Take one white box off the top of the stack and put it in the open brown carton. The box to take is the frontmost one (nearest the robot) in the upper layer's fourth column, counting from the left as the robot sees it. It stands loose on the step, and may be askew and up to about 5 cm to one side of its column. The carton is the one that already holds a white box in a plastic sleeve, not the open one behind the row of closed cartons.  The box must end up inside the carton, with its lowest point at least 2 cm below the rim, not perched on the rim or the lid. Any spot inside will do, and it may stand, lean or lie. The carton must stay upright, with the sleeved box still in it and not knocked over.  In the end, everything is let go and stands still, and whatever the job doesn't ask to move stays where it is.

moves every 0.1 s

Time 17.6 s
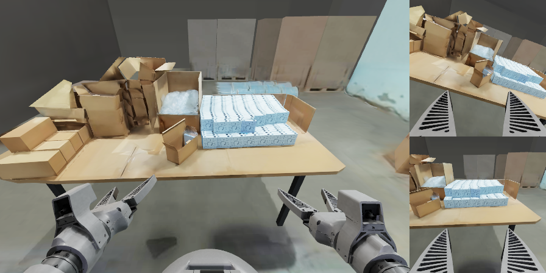C533 R570604331502538593600499498119e545561169 L445600336506532595594466506119e452564171 E500533

B505499492 E500502
B510497490
B514495486
B518494485
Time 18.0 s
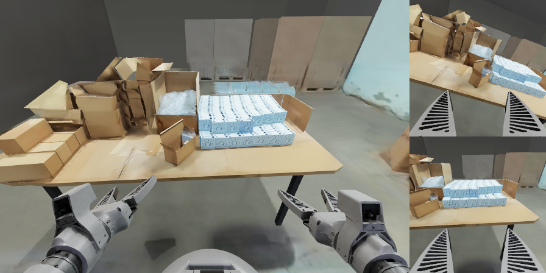C533 R568600337502538593600499498119e544557175 L442596341505532595594466506119e451560176 E500533

B519493485
B520492485
B520492485
B520492485
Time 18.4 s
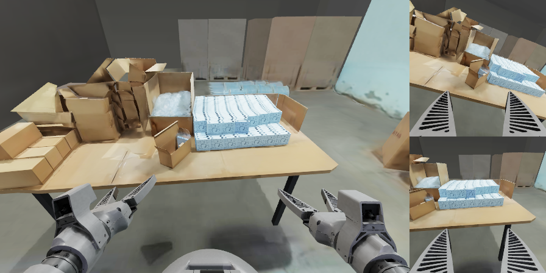C533 R571606334501538593600499499119e547563172 L445601337505532595594466507119e454565172 E500533

B521492484
B521492484
B521492484
B521492485
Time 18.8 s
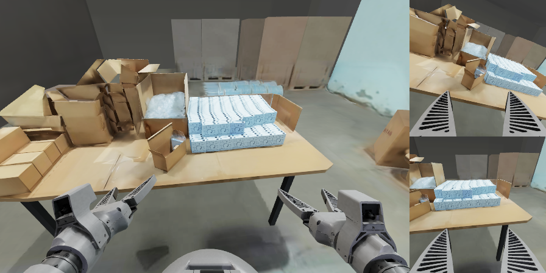C533 R573602336502538593600499498119e550559174 L448598340505532595594466506119e456562175 E500533

B520492485
B520492485
B520492484
B520492484
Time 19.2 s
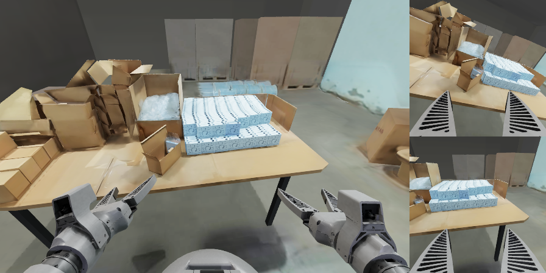C533 R574603337500538593600499500119e553561175 L448599339503532595594466508119e460563174 E500533

B521492484
B521492485
B521492485
B521492485
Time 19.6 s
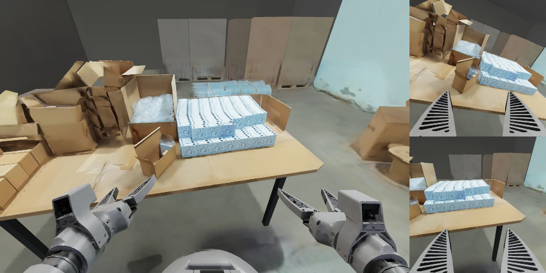C533 R573603334502538593600499498119e548560172 L447599338505532595594466506119e455563173 E500533

B521492485
B520492484
B520492485
B520492485
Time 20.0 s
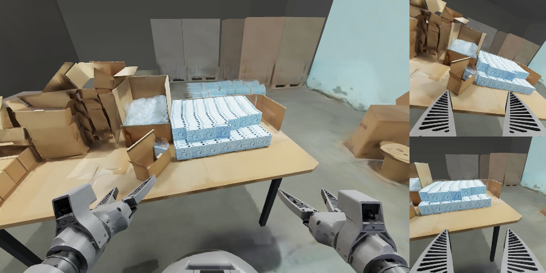C533 R573603334502538593600499499119e549560172 L447599338505532595594466507119e456563173 E500533

B521492484
B521492484
B521492484
B521492484
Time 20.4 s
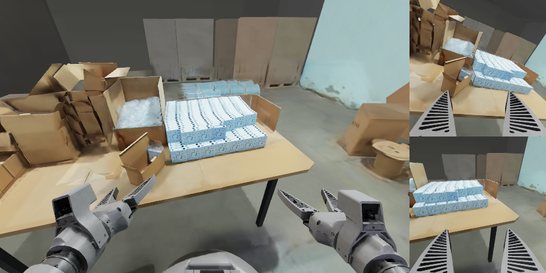C533 R571602337502538593600499498119e546559175 L445598341506532595594466506119e453561176 E500533

B521492485
B521492485
B521492485
B521492485
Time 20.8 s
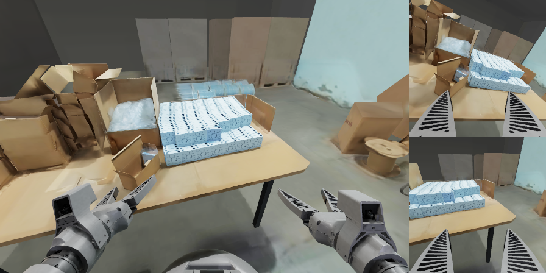C533 R576600336501538593600499499119e554557174 L450595339504532595594466507119e460559174 E500533

B520492484
B520492484
B520492484
B521492485
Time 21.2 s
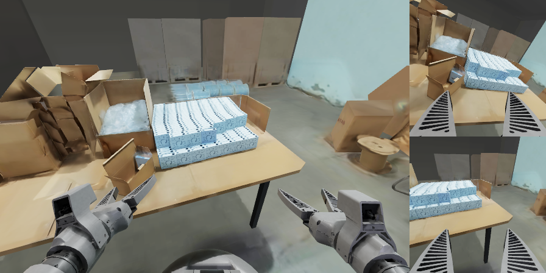C532 R575601332503538593600499497119e548558170 L449597338507532594594466505119e455560173 E500533

B521492485
B521492485
B521492485
B521492484
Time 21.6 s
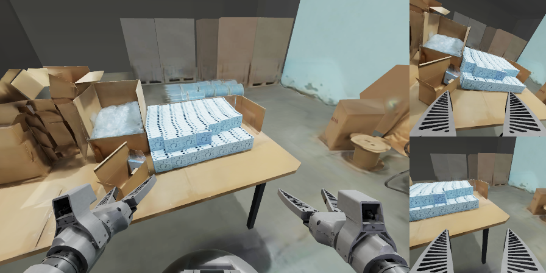C533 R576607334502538593600499499119e552564172 L450602338505532595594466507119e459566173 E500533

B521493484
B521493484
B521493485
B521492485
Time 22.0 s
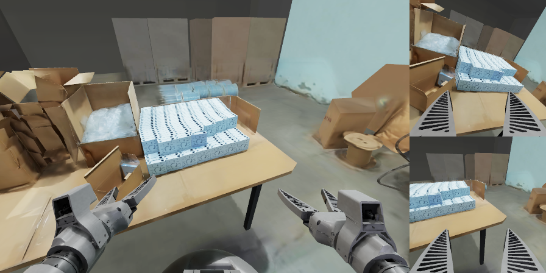C533 R573604334503538593600499498119e548561172 L447600339506532595594466506119e454564174 E500533

B521492485
B521492484
B521492484
B521492484
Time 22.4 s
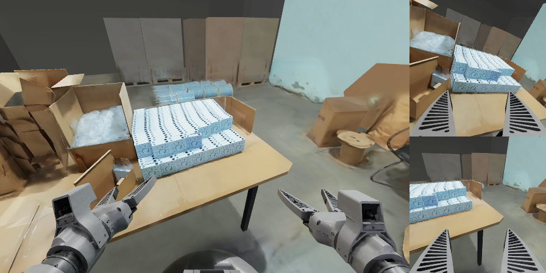C533 R572604332502538593600499498119e547561170 L446600337506532595594466506119e454563172 E500533

B521492485
B521493485
B521493485
B521493485
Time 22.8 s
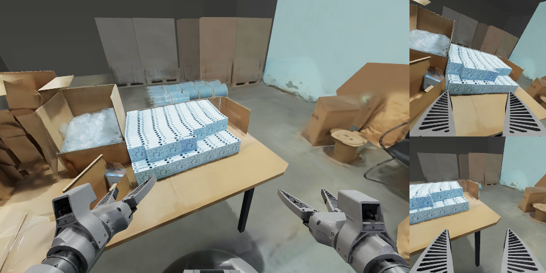C533 R574604336502538593600499498119e548561174 L448600341506532595594466506119e455564176 E500533

B521492484
B521492484
B521492484
B521492484
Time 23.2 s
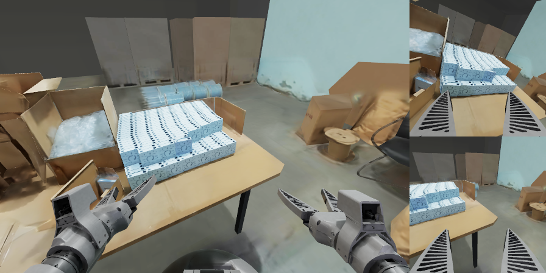C533 R572603333502538593600499498119e547561172 L447599338506532595594466506119e454563173 E500533

B521493485
B521493485
B521493485
B521493485
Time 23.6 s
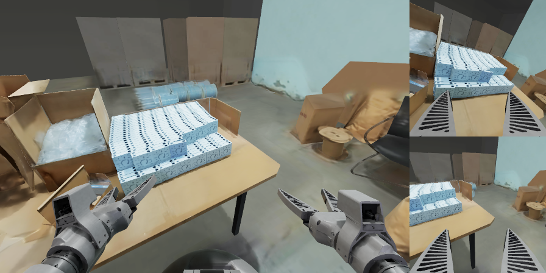C532 R573603333502538593600499498119e548560171 L447598337505532595594466506119e455562172 E500533

B521492484
B521492485
B521492484
B521493485
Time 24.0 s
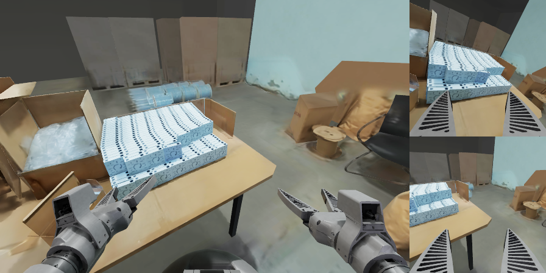C533 R573604335502538593600499498119e549561173 L447600339505532595594466506119e455564174 E500533

B521493484
B521493484
B521493484
B521493485
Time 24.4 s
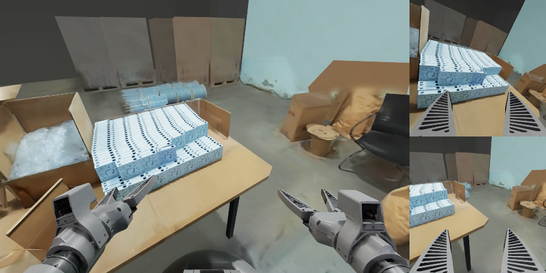C532 R574600337501538593600499499119e551558175 L448596341505532595594466507119e458560176 E500533

B521492485
B521492485
B517494489
B512496493
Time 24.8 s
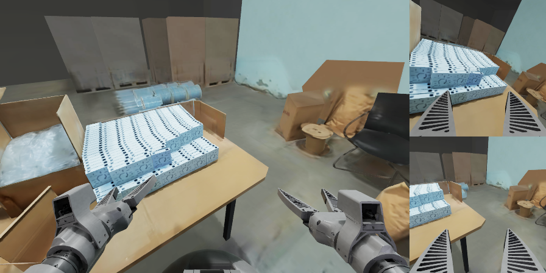C532 R572602336500538593600499500119e550559173 L446598338504532595594466508119e457562173 E500533

B508498497
hold
hold
hold
hold
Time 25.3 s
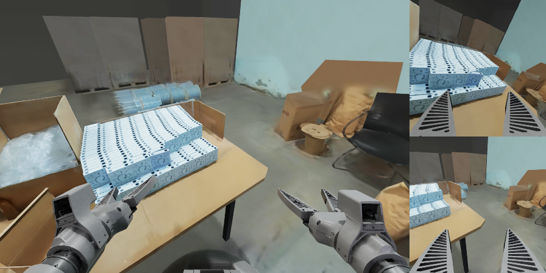C533 R567603335500538593600499500119e545560172 L441599337504532595594466508119e451564173 E500533

L501499506499502501460
L501497513498504502460
L503491526498507504463e466551536
L505488535497509505487e457567559
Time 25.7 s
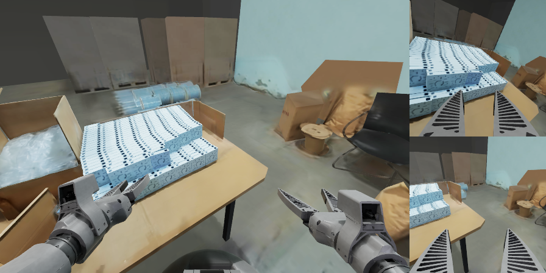C533 R567603335500538593600499500119e545560172 L440599343508538592595470504063e444575182 E500533

L507485534498510506495
L506483531499508505500
L504486525499506503500
L503488522500505503500e474522550
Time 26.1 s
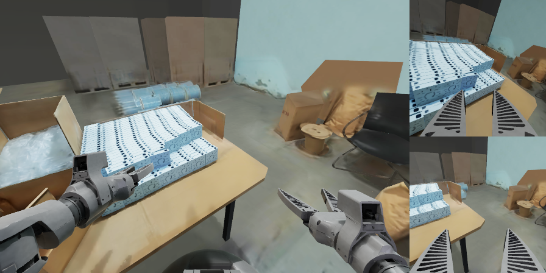C533 R567603335500538593600499500119e545560172 L442595353516542590597475494060e432594207 E500533

L503490523499506503500e445505541
L499493524497507505500
L498492537495510508500e406478569
L497490550493514511500e398461590
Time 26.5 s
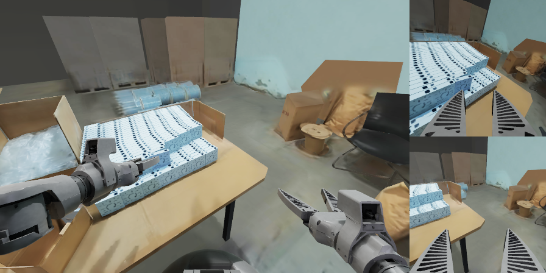C533 R566603335500538593600499500119e545560172 L445594360522545586596477487060e414594220 E500533

L495491566491518514500e400438608
L491493577491520517500e416417612
L485493564492519517500e439407589
L482490544493518516500
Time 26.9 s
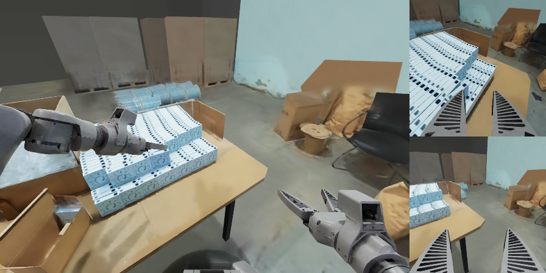C533 R566603335500538593600499500119e545560172 L448597382537562570592489461060e383568257 E500533

L487494530493517514500
L488492528494516513500
L490490527495515511500e498427541
L490484530497514510500e505437540
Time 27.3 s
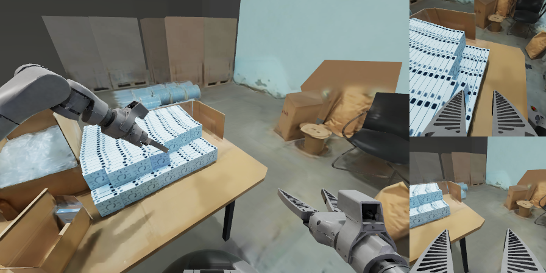C533 R566603335500538593600499500119e545560172 L448603388541578548579496439060e378540277 E500533

L489483532497515510500
L495483532496517510500
L502485530496517509500
L505485529497516508500
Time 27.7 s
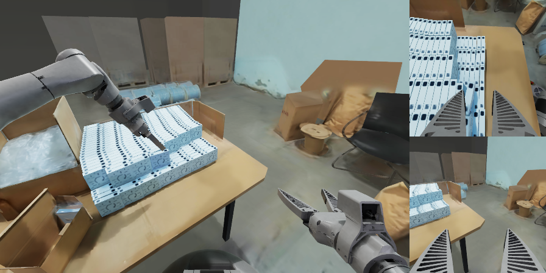C533 R566603335500538593600499500119e545560172 L444606397536589527561500420060e388523297 E500533

L505490523497513506500
L506493518498511505500
L505496512498507504500
L504497508499505502500e517483512
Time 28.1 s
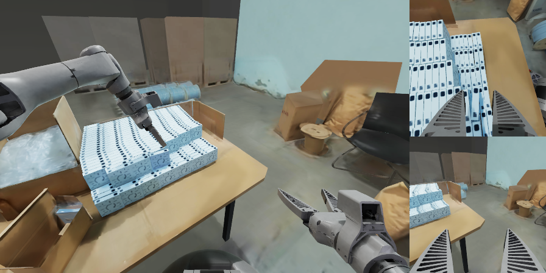C533 R566603335500538593600499500119e545560172 L445605402533592519550500414060e397517307 E500533

L502497505e509487506
L501490508
L501496503
L501498501
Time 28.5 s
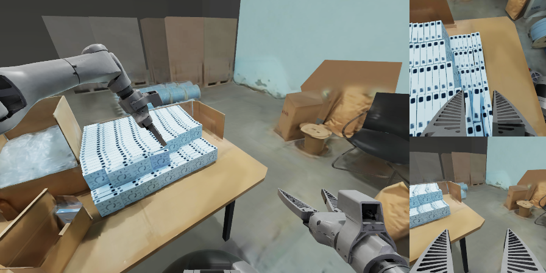C533 R566603335500538593600499500119e545560172 L445605403533593518548500412060e399514309 E500533

hold
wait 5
L500506500500500500495
L500511500500500500495
L501518498499500500490
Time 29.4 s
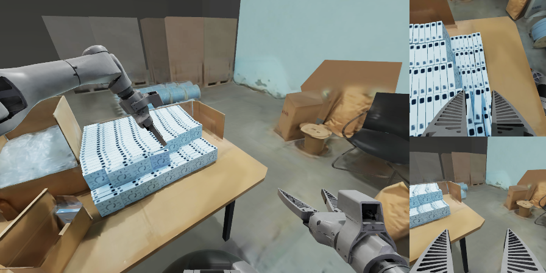C533 R566603335500538593600499500119e545560172 L445607404533593519548501412053e399515309 E500533

L501521498499500500490
L501521498499500500490
L502521498499500500490e503502502
L503519499499500500493e504501503
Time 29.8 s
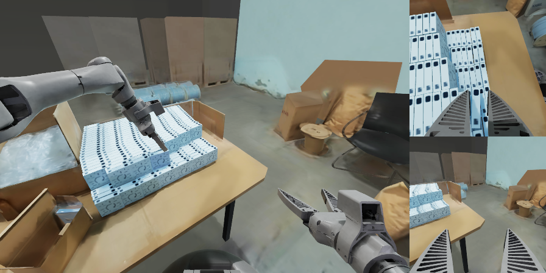C533 R566603335500538593600499500119e545560172 L446615404533593518548500412037e400517310 E500533

L503512503
L505513502
L505517499
L505517499502500501500
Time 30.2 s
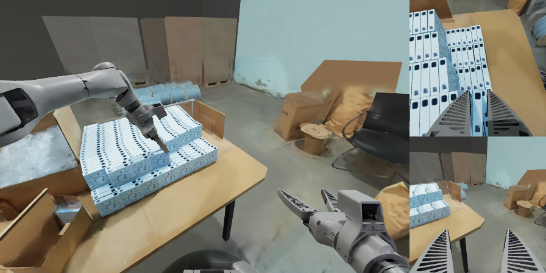C533 R566603335500538593600499500119e545560172 L448619406532593520548502412036e401519311 E500533

L506516499504500502500
L504516496502499502500
L503516496502499502500
L501511496501499501495
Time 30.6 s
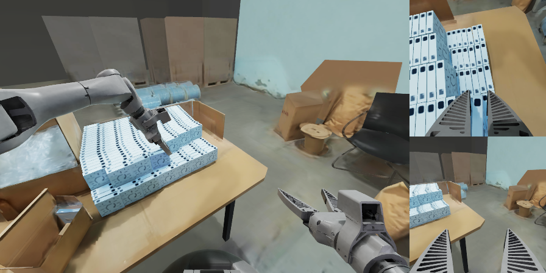C533 R566603335500538593600499500119e545560172 L450623406530592525548508413034e399521309 E500533

L499507495499500500495
L498504497499500500490
L499504497499500500490
L499504497499500500490
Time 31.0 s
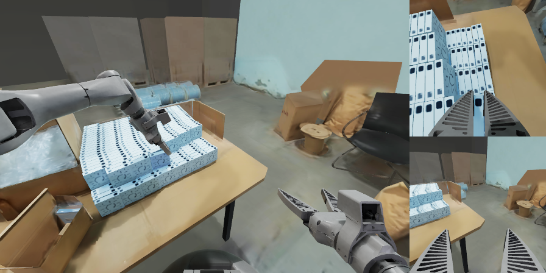C533 R566603335500538593600499500119e545560172 L450624406530592525548508413021e399522309 E500533

L499504497499500500490
L499503497499500500490
L499503497499500500495
L499503497499500500495
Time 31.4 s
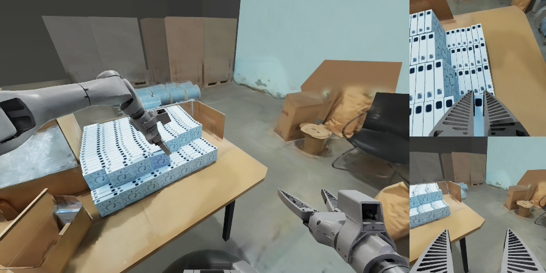C533 R566603335500538593600499500119e545560172 L450624406530592525548508413019e399522309 E500533

L500497496499500500495
L502492496498500500505
L504479495498499500500
L507466498499499499500
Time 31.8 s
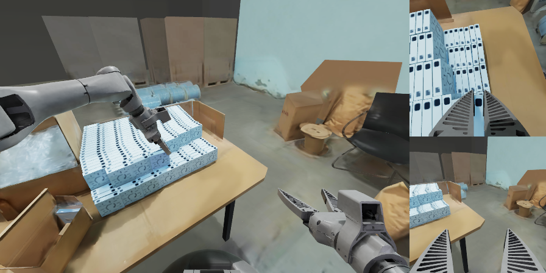C533 R566603335500538593600499500119e545560172 L451620403530593522548505413019e399519309 E500533

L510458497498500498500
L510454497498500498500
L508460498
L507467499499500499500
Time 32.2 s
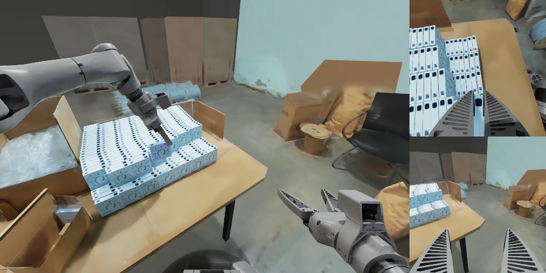C533 R566603335500538593600499500119e545560172 L454605401532593519548501412018e400513309 E500533

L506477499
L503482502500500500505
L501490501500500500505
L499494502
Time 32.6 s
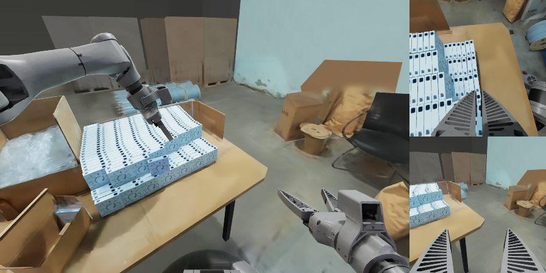C533 R566603335500538593600499500119e545560172 L456600400534593517548499412009e401510309 E500533

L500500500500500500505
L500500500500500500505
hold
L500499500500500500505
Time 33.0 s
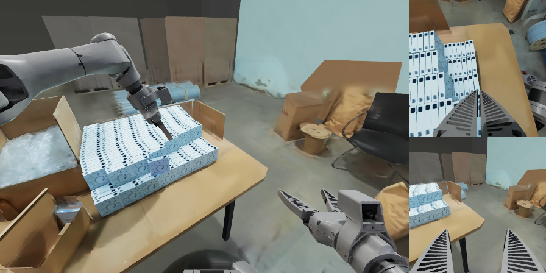C533 R566603335500538593600499500119e545560172 L456600400534593517548499412002e401510309 E500533

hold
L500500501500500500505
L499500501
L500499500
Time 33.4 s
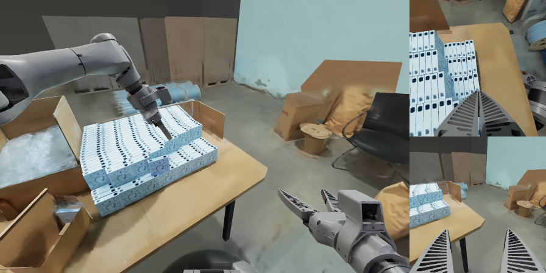C533 R566603335500538593600499500119e545560172 L455600400534593517548499412000e401510309 E500533

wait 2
L495501497500500500540
L490502494501501500540
L481505489501501500540
L474508485500501500526
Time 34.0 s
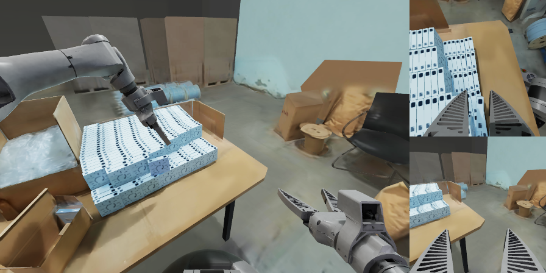C533 R566603335500538593600499500119e545560172 L451601397534592517547499412051e396510306 E500533

L470509483500501500515
L470510481500501501505
L471509483e482497480
L473508484e484496481
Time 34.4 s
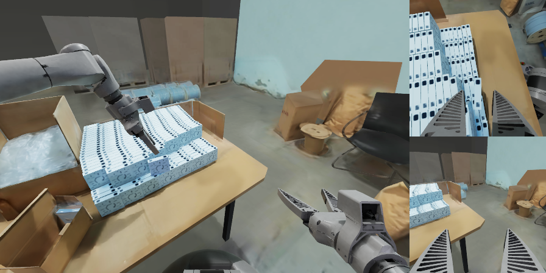C533 R566603335500538593600499500119e545560172 L441606390533593515545499411060e389511299 E500533

L481499493502501499500
L488500495
L495501497
L498501498
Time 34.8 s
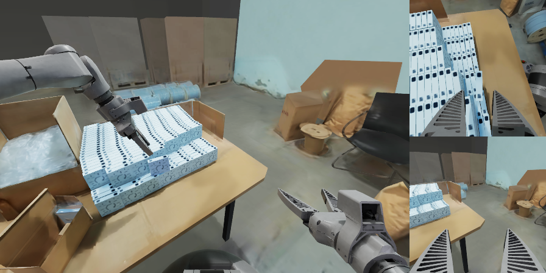C533 R566603335500538593600499500119e545560172 L435606388534593517545500410060e386510294 E500533

hold
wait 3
L502506500500499500493
L504511500500499500493
L507519501499499500487
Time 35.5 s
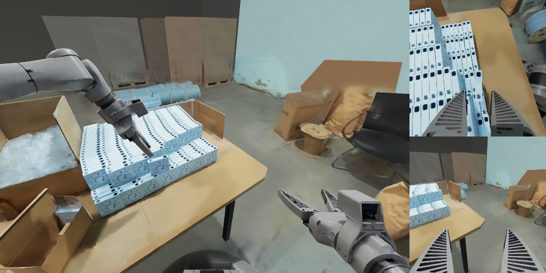C533 R566603335500538593600499500119e545560172 L435608388534593517545500411053e386511294 E500533

L510525503499498500491
L509524503
L507520502
L506517504
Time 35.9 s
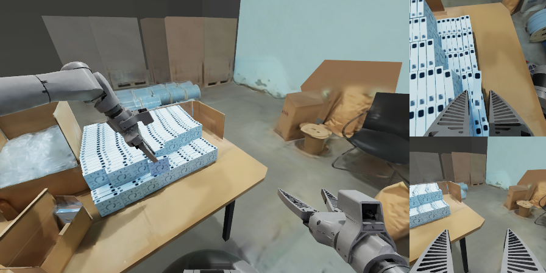C533 R566603335500538593600499500119e545560172 L438617388533593517546500411043e388515297 E500533

L507516504
L507516504
L507516505
L507513504
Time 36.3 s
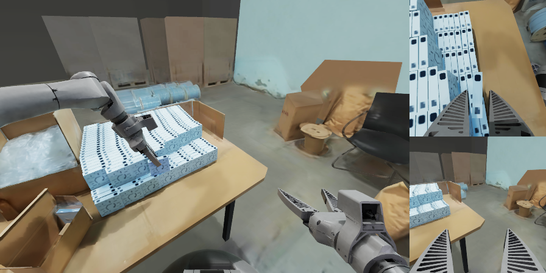C533 R566603335500538593600499500119e545560172 L441625389533593517546499411043e389518300 E500533

L506510503
L503505503501500500493
L502501503501500500493
L501499502500500500486
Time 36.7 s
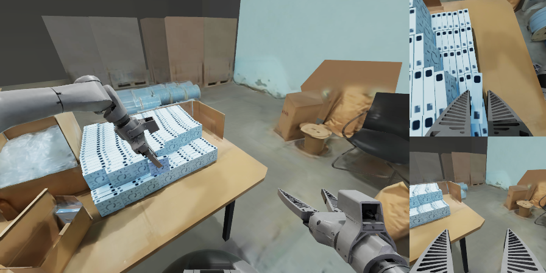C533 R566603335500538593600499500119e545560172 L442627390533593517546500411033e390519301 E500533

L501499502500500500486
L501498502501499500486
L500499502501499500487
L500499501500500499493
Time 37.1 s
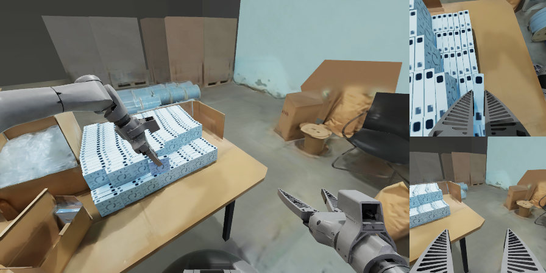C533 R566603335500538593600499500119e545560172 L442626390533593517546500411022e390519301 E500533

L499500500500500500488
L500500500500500500493
L500500500500500500493
L499500501500500500493
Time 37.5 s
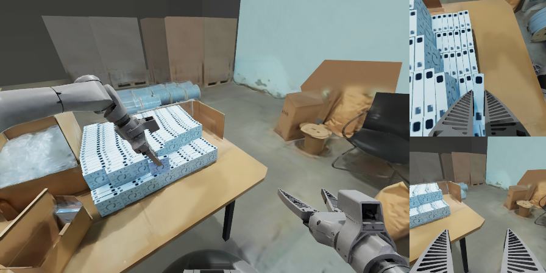C533 R566603335500538593600499500119e545560172 L442626390533593517546500411022e390519301 E500533

hold
hold
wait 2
L501493497
L501486495
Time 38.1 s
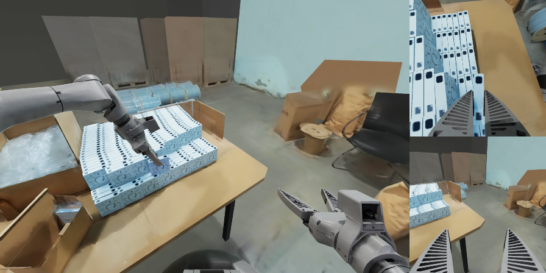C533 R566603335500538593600499500119e545560172 L442625389533593517546500411022e390518300 E500533

L500471492
L500459490
L500457491
L501461491
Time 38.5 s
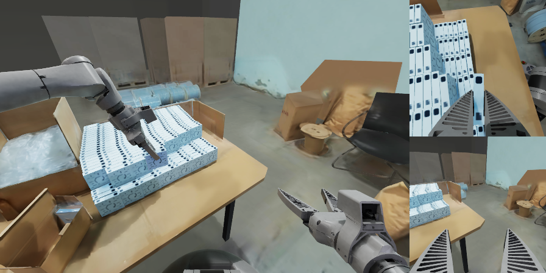C533 R566603335500538593600499500119e545560172 L442612385533593517546500411022e387513296 E500533

L501471494
L501479496
L500489498
L500494499
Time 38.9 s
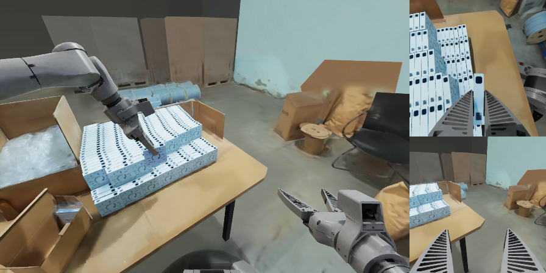C533 R566603335500538593600499500119e545560172 L442606384533593517546500411022e386510294 E500533

L501497499
L501498500
L501498500
L501497500
L501498500
hold
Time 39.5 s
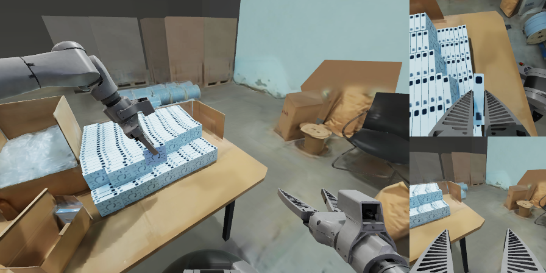C533 R566603335500538593600499500119e545560172 L443605384533593517546500411022e386510294 E500533

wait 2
Le497515499
Le496530499
L499515491e498539501
L499515491e500542501
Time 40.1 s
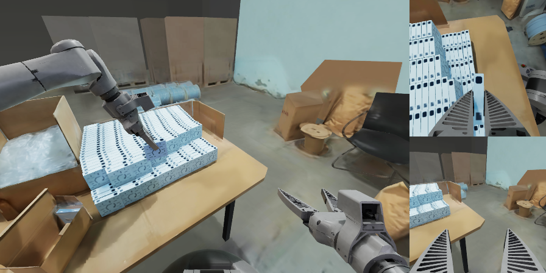C533 R566603335500538593600499500119e545560172 L443601387533592520546503411022e385518294 E500533

L499515490497499500490
L500517486495499500490
L498507492
L498502496
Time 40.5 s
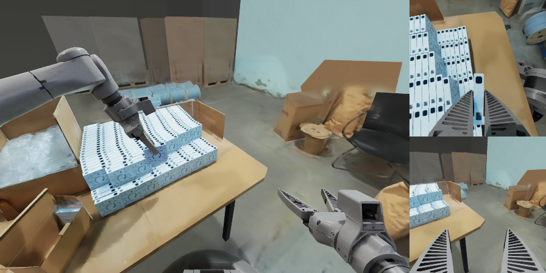C533 R566603335500538593600499500119e545560172 L443605384533593517545500411022e385523295 E500533

L498502499
L498500500
hold
hold
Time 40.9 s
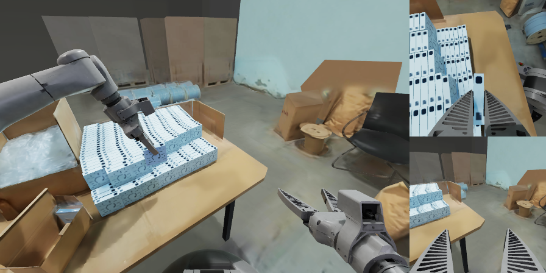C533 R566603335500538593600499500119e545560172 L443605384533593517546500411022e385525295 E500533

hold
hold
hold
L497499499501498499490
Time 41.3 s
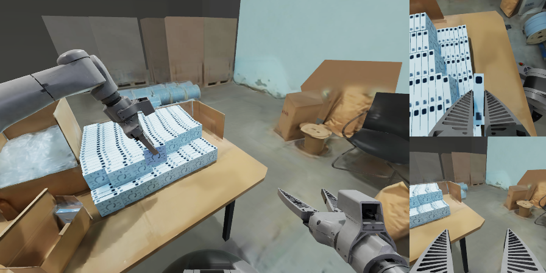C533 R566603335500538593600499500119e545560172 L443605384533593518547500412022e385525294 E500533

L495498497502496498490
L490498492503491496490
L485497489504488495490e480499465
L479502482505485494490e478500454
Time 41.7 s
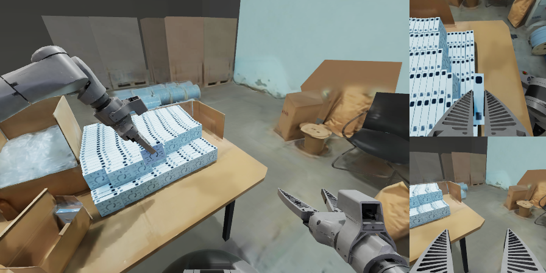C533 R566603335500538593600499500119e545560172 L440600382537588529558502419022e380526283 E500533

L474496484507482494490
L474510476503483495490
L478516474501485495490
L479517475502485495490
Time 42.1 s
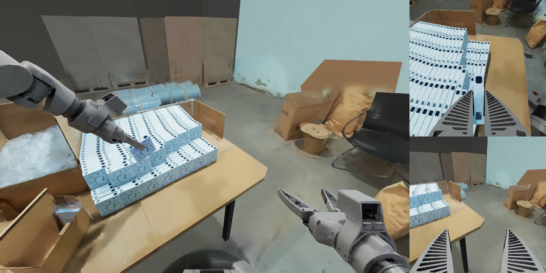C533 R566603335500538593600499500119e545560172 L431594378537580547576504435022e374527262 E500533

L480518474502485494490
L477518466501482494490e495553452
L472520456498478493490e497562449
L464524444493477495490e498531448
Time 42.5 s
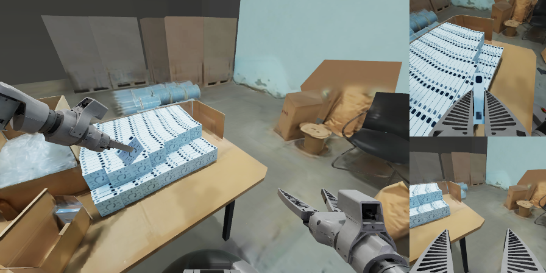C533 R566603335500538593600499500119e545560172 L423592372530575559588503452022e372538248 E500533

L465525441489480498490
L467524444488483501490
L467521446489483501490
L467522443489482501490
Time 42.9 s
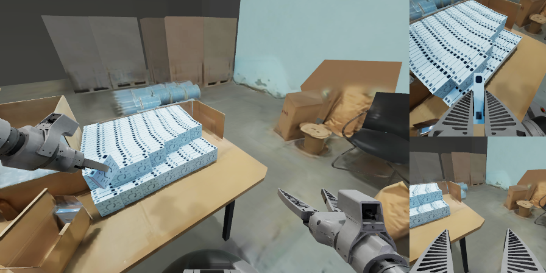C533 R566603334500538593600499500119e545560172 L409597350515581556597497478022e372536231 E500533

L467520442490481500490e504480455
L468520441489480500490e506476455
L469524437488480500490
L471518445490483500490
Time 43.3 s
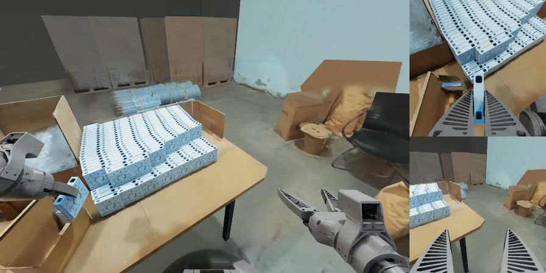C533 R566603334500538593600499500119e545560172 L395602328500588548600498505022e375529214 E500533

L474513453492485500490e510476468
L479510463494487500490e509473475
L485512466493489499490
L490507477496493499490
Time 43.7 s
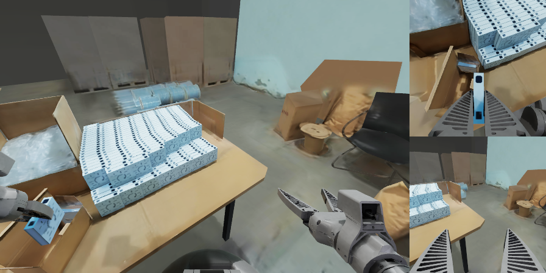C533 R566603334500538593600499500119e545560172 L386606313491592539597499524022e378521204 E500533

L493504486498495500490
L497501493e503484496
L499501497e501486499
L500503497
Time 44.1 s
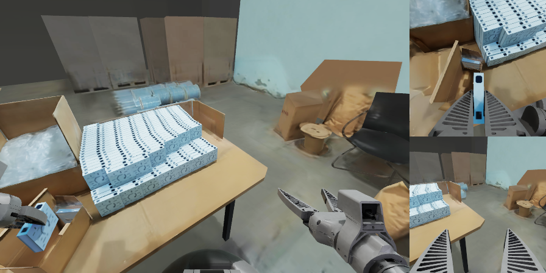C533 R566603334500538593600499500119e545560172 L384607309490592537596500528022e380517201 E500533

hold
hold
hold
L495502501
L490505501500500501490
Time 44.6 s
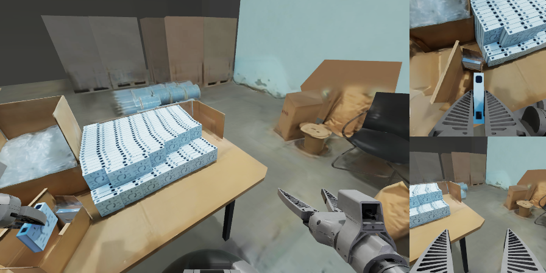C533 R566603334500538593600499500119e545560172 L384607309490592537596500528022e380517201 E500533

L479511502499500502490e499493503
L471515503500499503490e499492504
L468523500499499503490
L469528500499499503490
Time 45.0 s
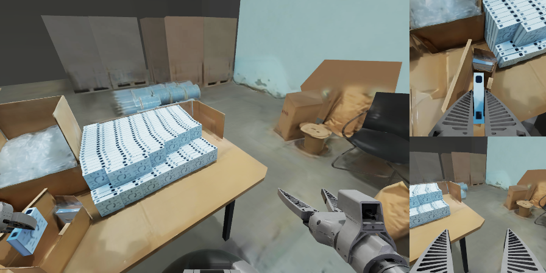C533 R566603334500538593600499500119e545560172 L371615310485592536596505529022e379517203 E500533

L479533502
L491538503e497512505
L497538505e497511505
L500539502
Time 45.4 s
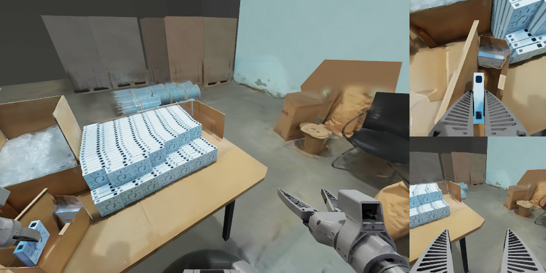C533 R566603334500538593600499500119e545560172 L367632309484592535596506529022e378522205 E500533

L501532503
L500524505
L499518505
L500515504
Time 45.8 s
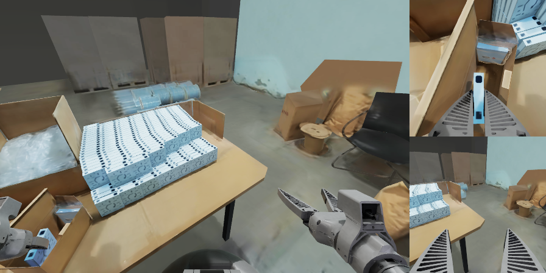C533 R566603334500538593600499500119e545560172 L367642310484592536596506529022e377525207 E500533

L500512503
L500510503e500509501
L499505503501500500514e501508499
L499500503501500500510
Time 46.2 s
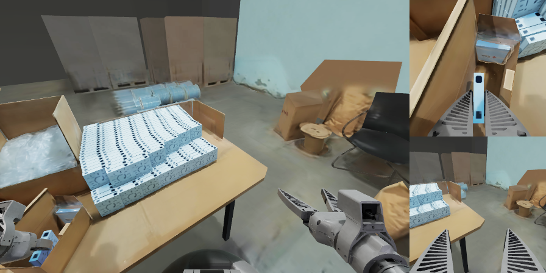C533 R566603334500538593600499500119e545560172 L367646311484592537596506529027e377528207 E500533

L500500500500500500506
hold
hold
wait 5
L500493499
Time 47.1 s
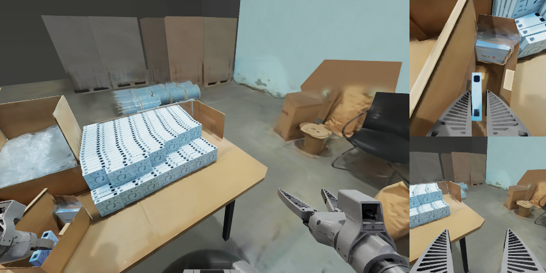C533 R566603334500538593600499500119e545560172 L367646311484592537596505529031e377528207 E500533

L500485499
L503470499
L505460497
L509455496499500500540
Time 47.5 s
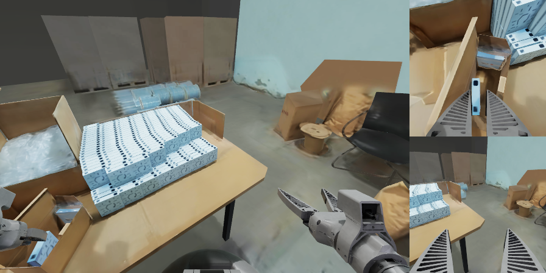C533 R566603334500538593600499500119e545560172 L367631311483591537595505530039e378524204 E500533

L513453496499500500540
L515460497499500500523
L515468497499501500505
L512479497
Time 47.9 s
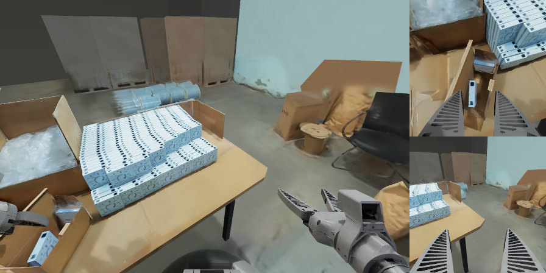C533 R566603334500538593600499500119e545560172 L372615311483591537595505530070e379518203 E500533

L508487497e501481501
L505494498e501484502
L505501498
L504501500
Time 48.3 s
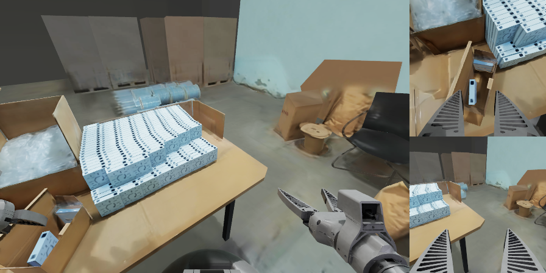C533 R566603334500538593600499500119e545560172 L373612310483592536595507529070e379513203 E500533

L504500501
L503500501
L503500501
L502500501
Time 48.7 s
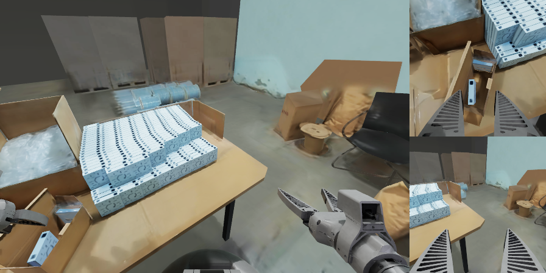C533 R566603334500538593600499500119e545560172 L373612310483592536595506529070e379513203 E500533

hold
hold
hold
hold
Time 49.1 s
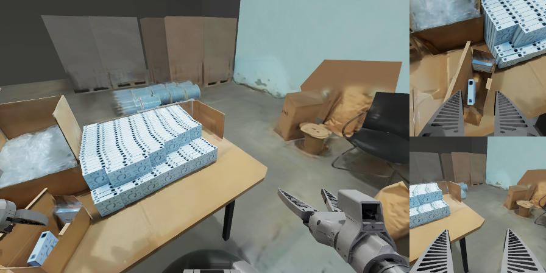C533 R566603334500538593600499500119e545560172 L374612310483592536596506529070e379513203 E500533

hold
hold
hold
hold
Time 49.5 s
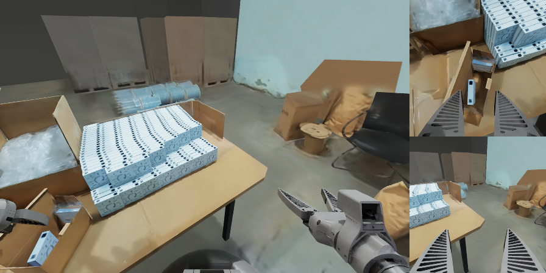C533 R566603334500538593600499500119e545560172 L374612310483592536596506529070e379513203 E500533

hold
hold
hold
hold
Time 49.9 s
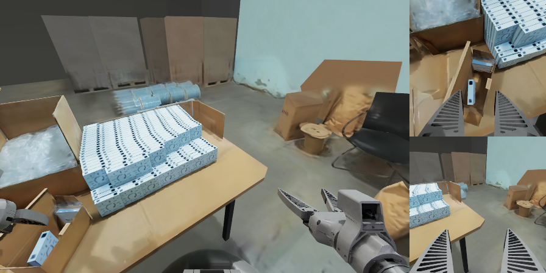C533 R566603334500538593600499500119e545560172 L374612310483592536596506529070e379513203 E500533

done
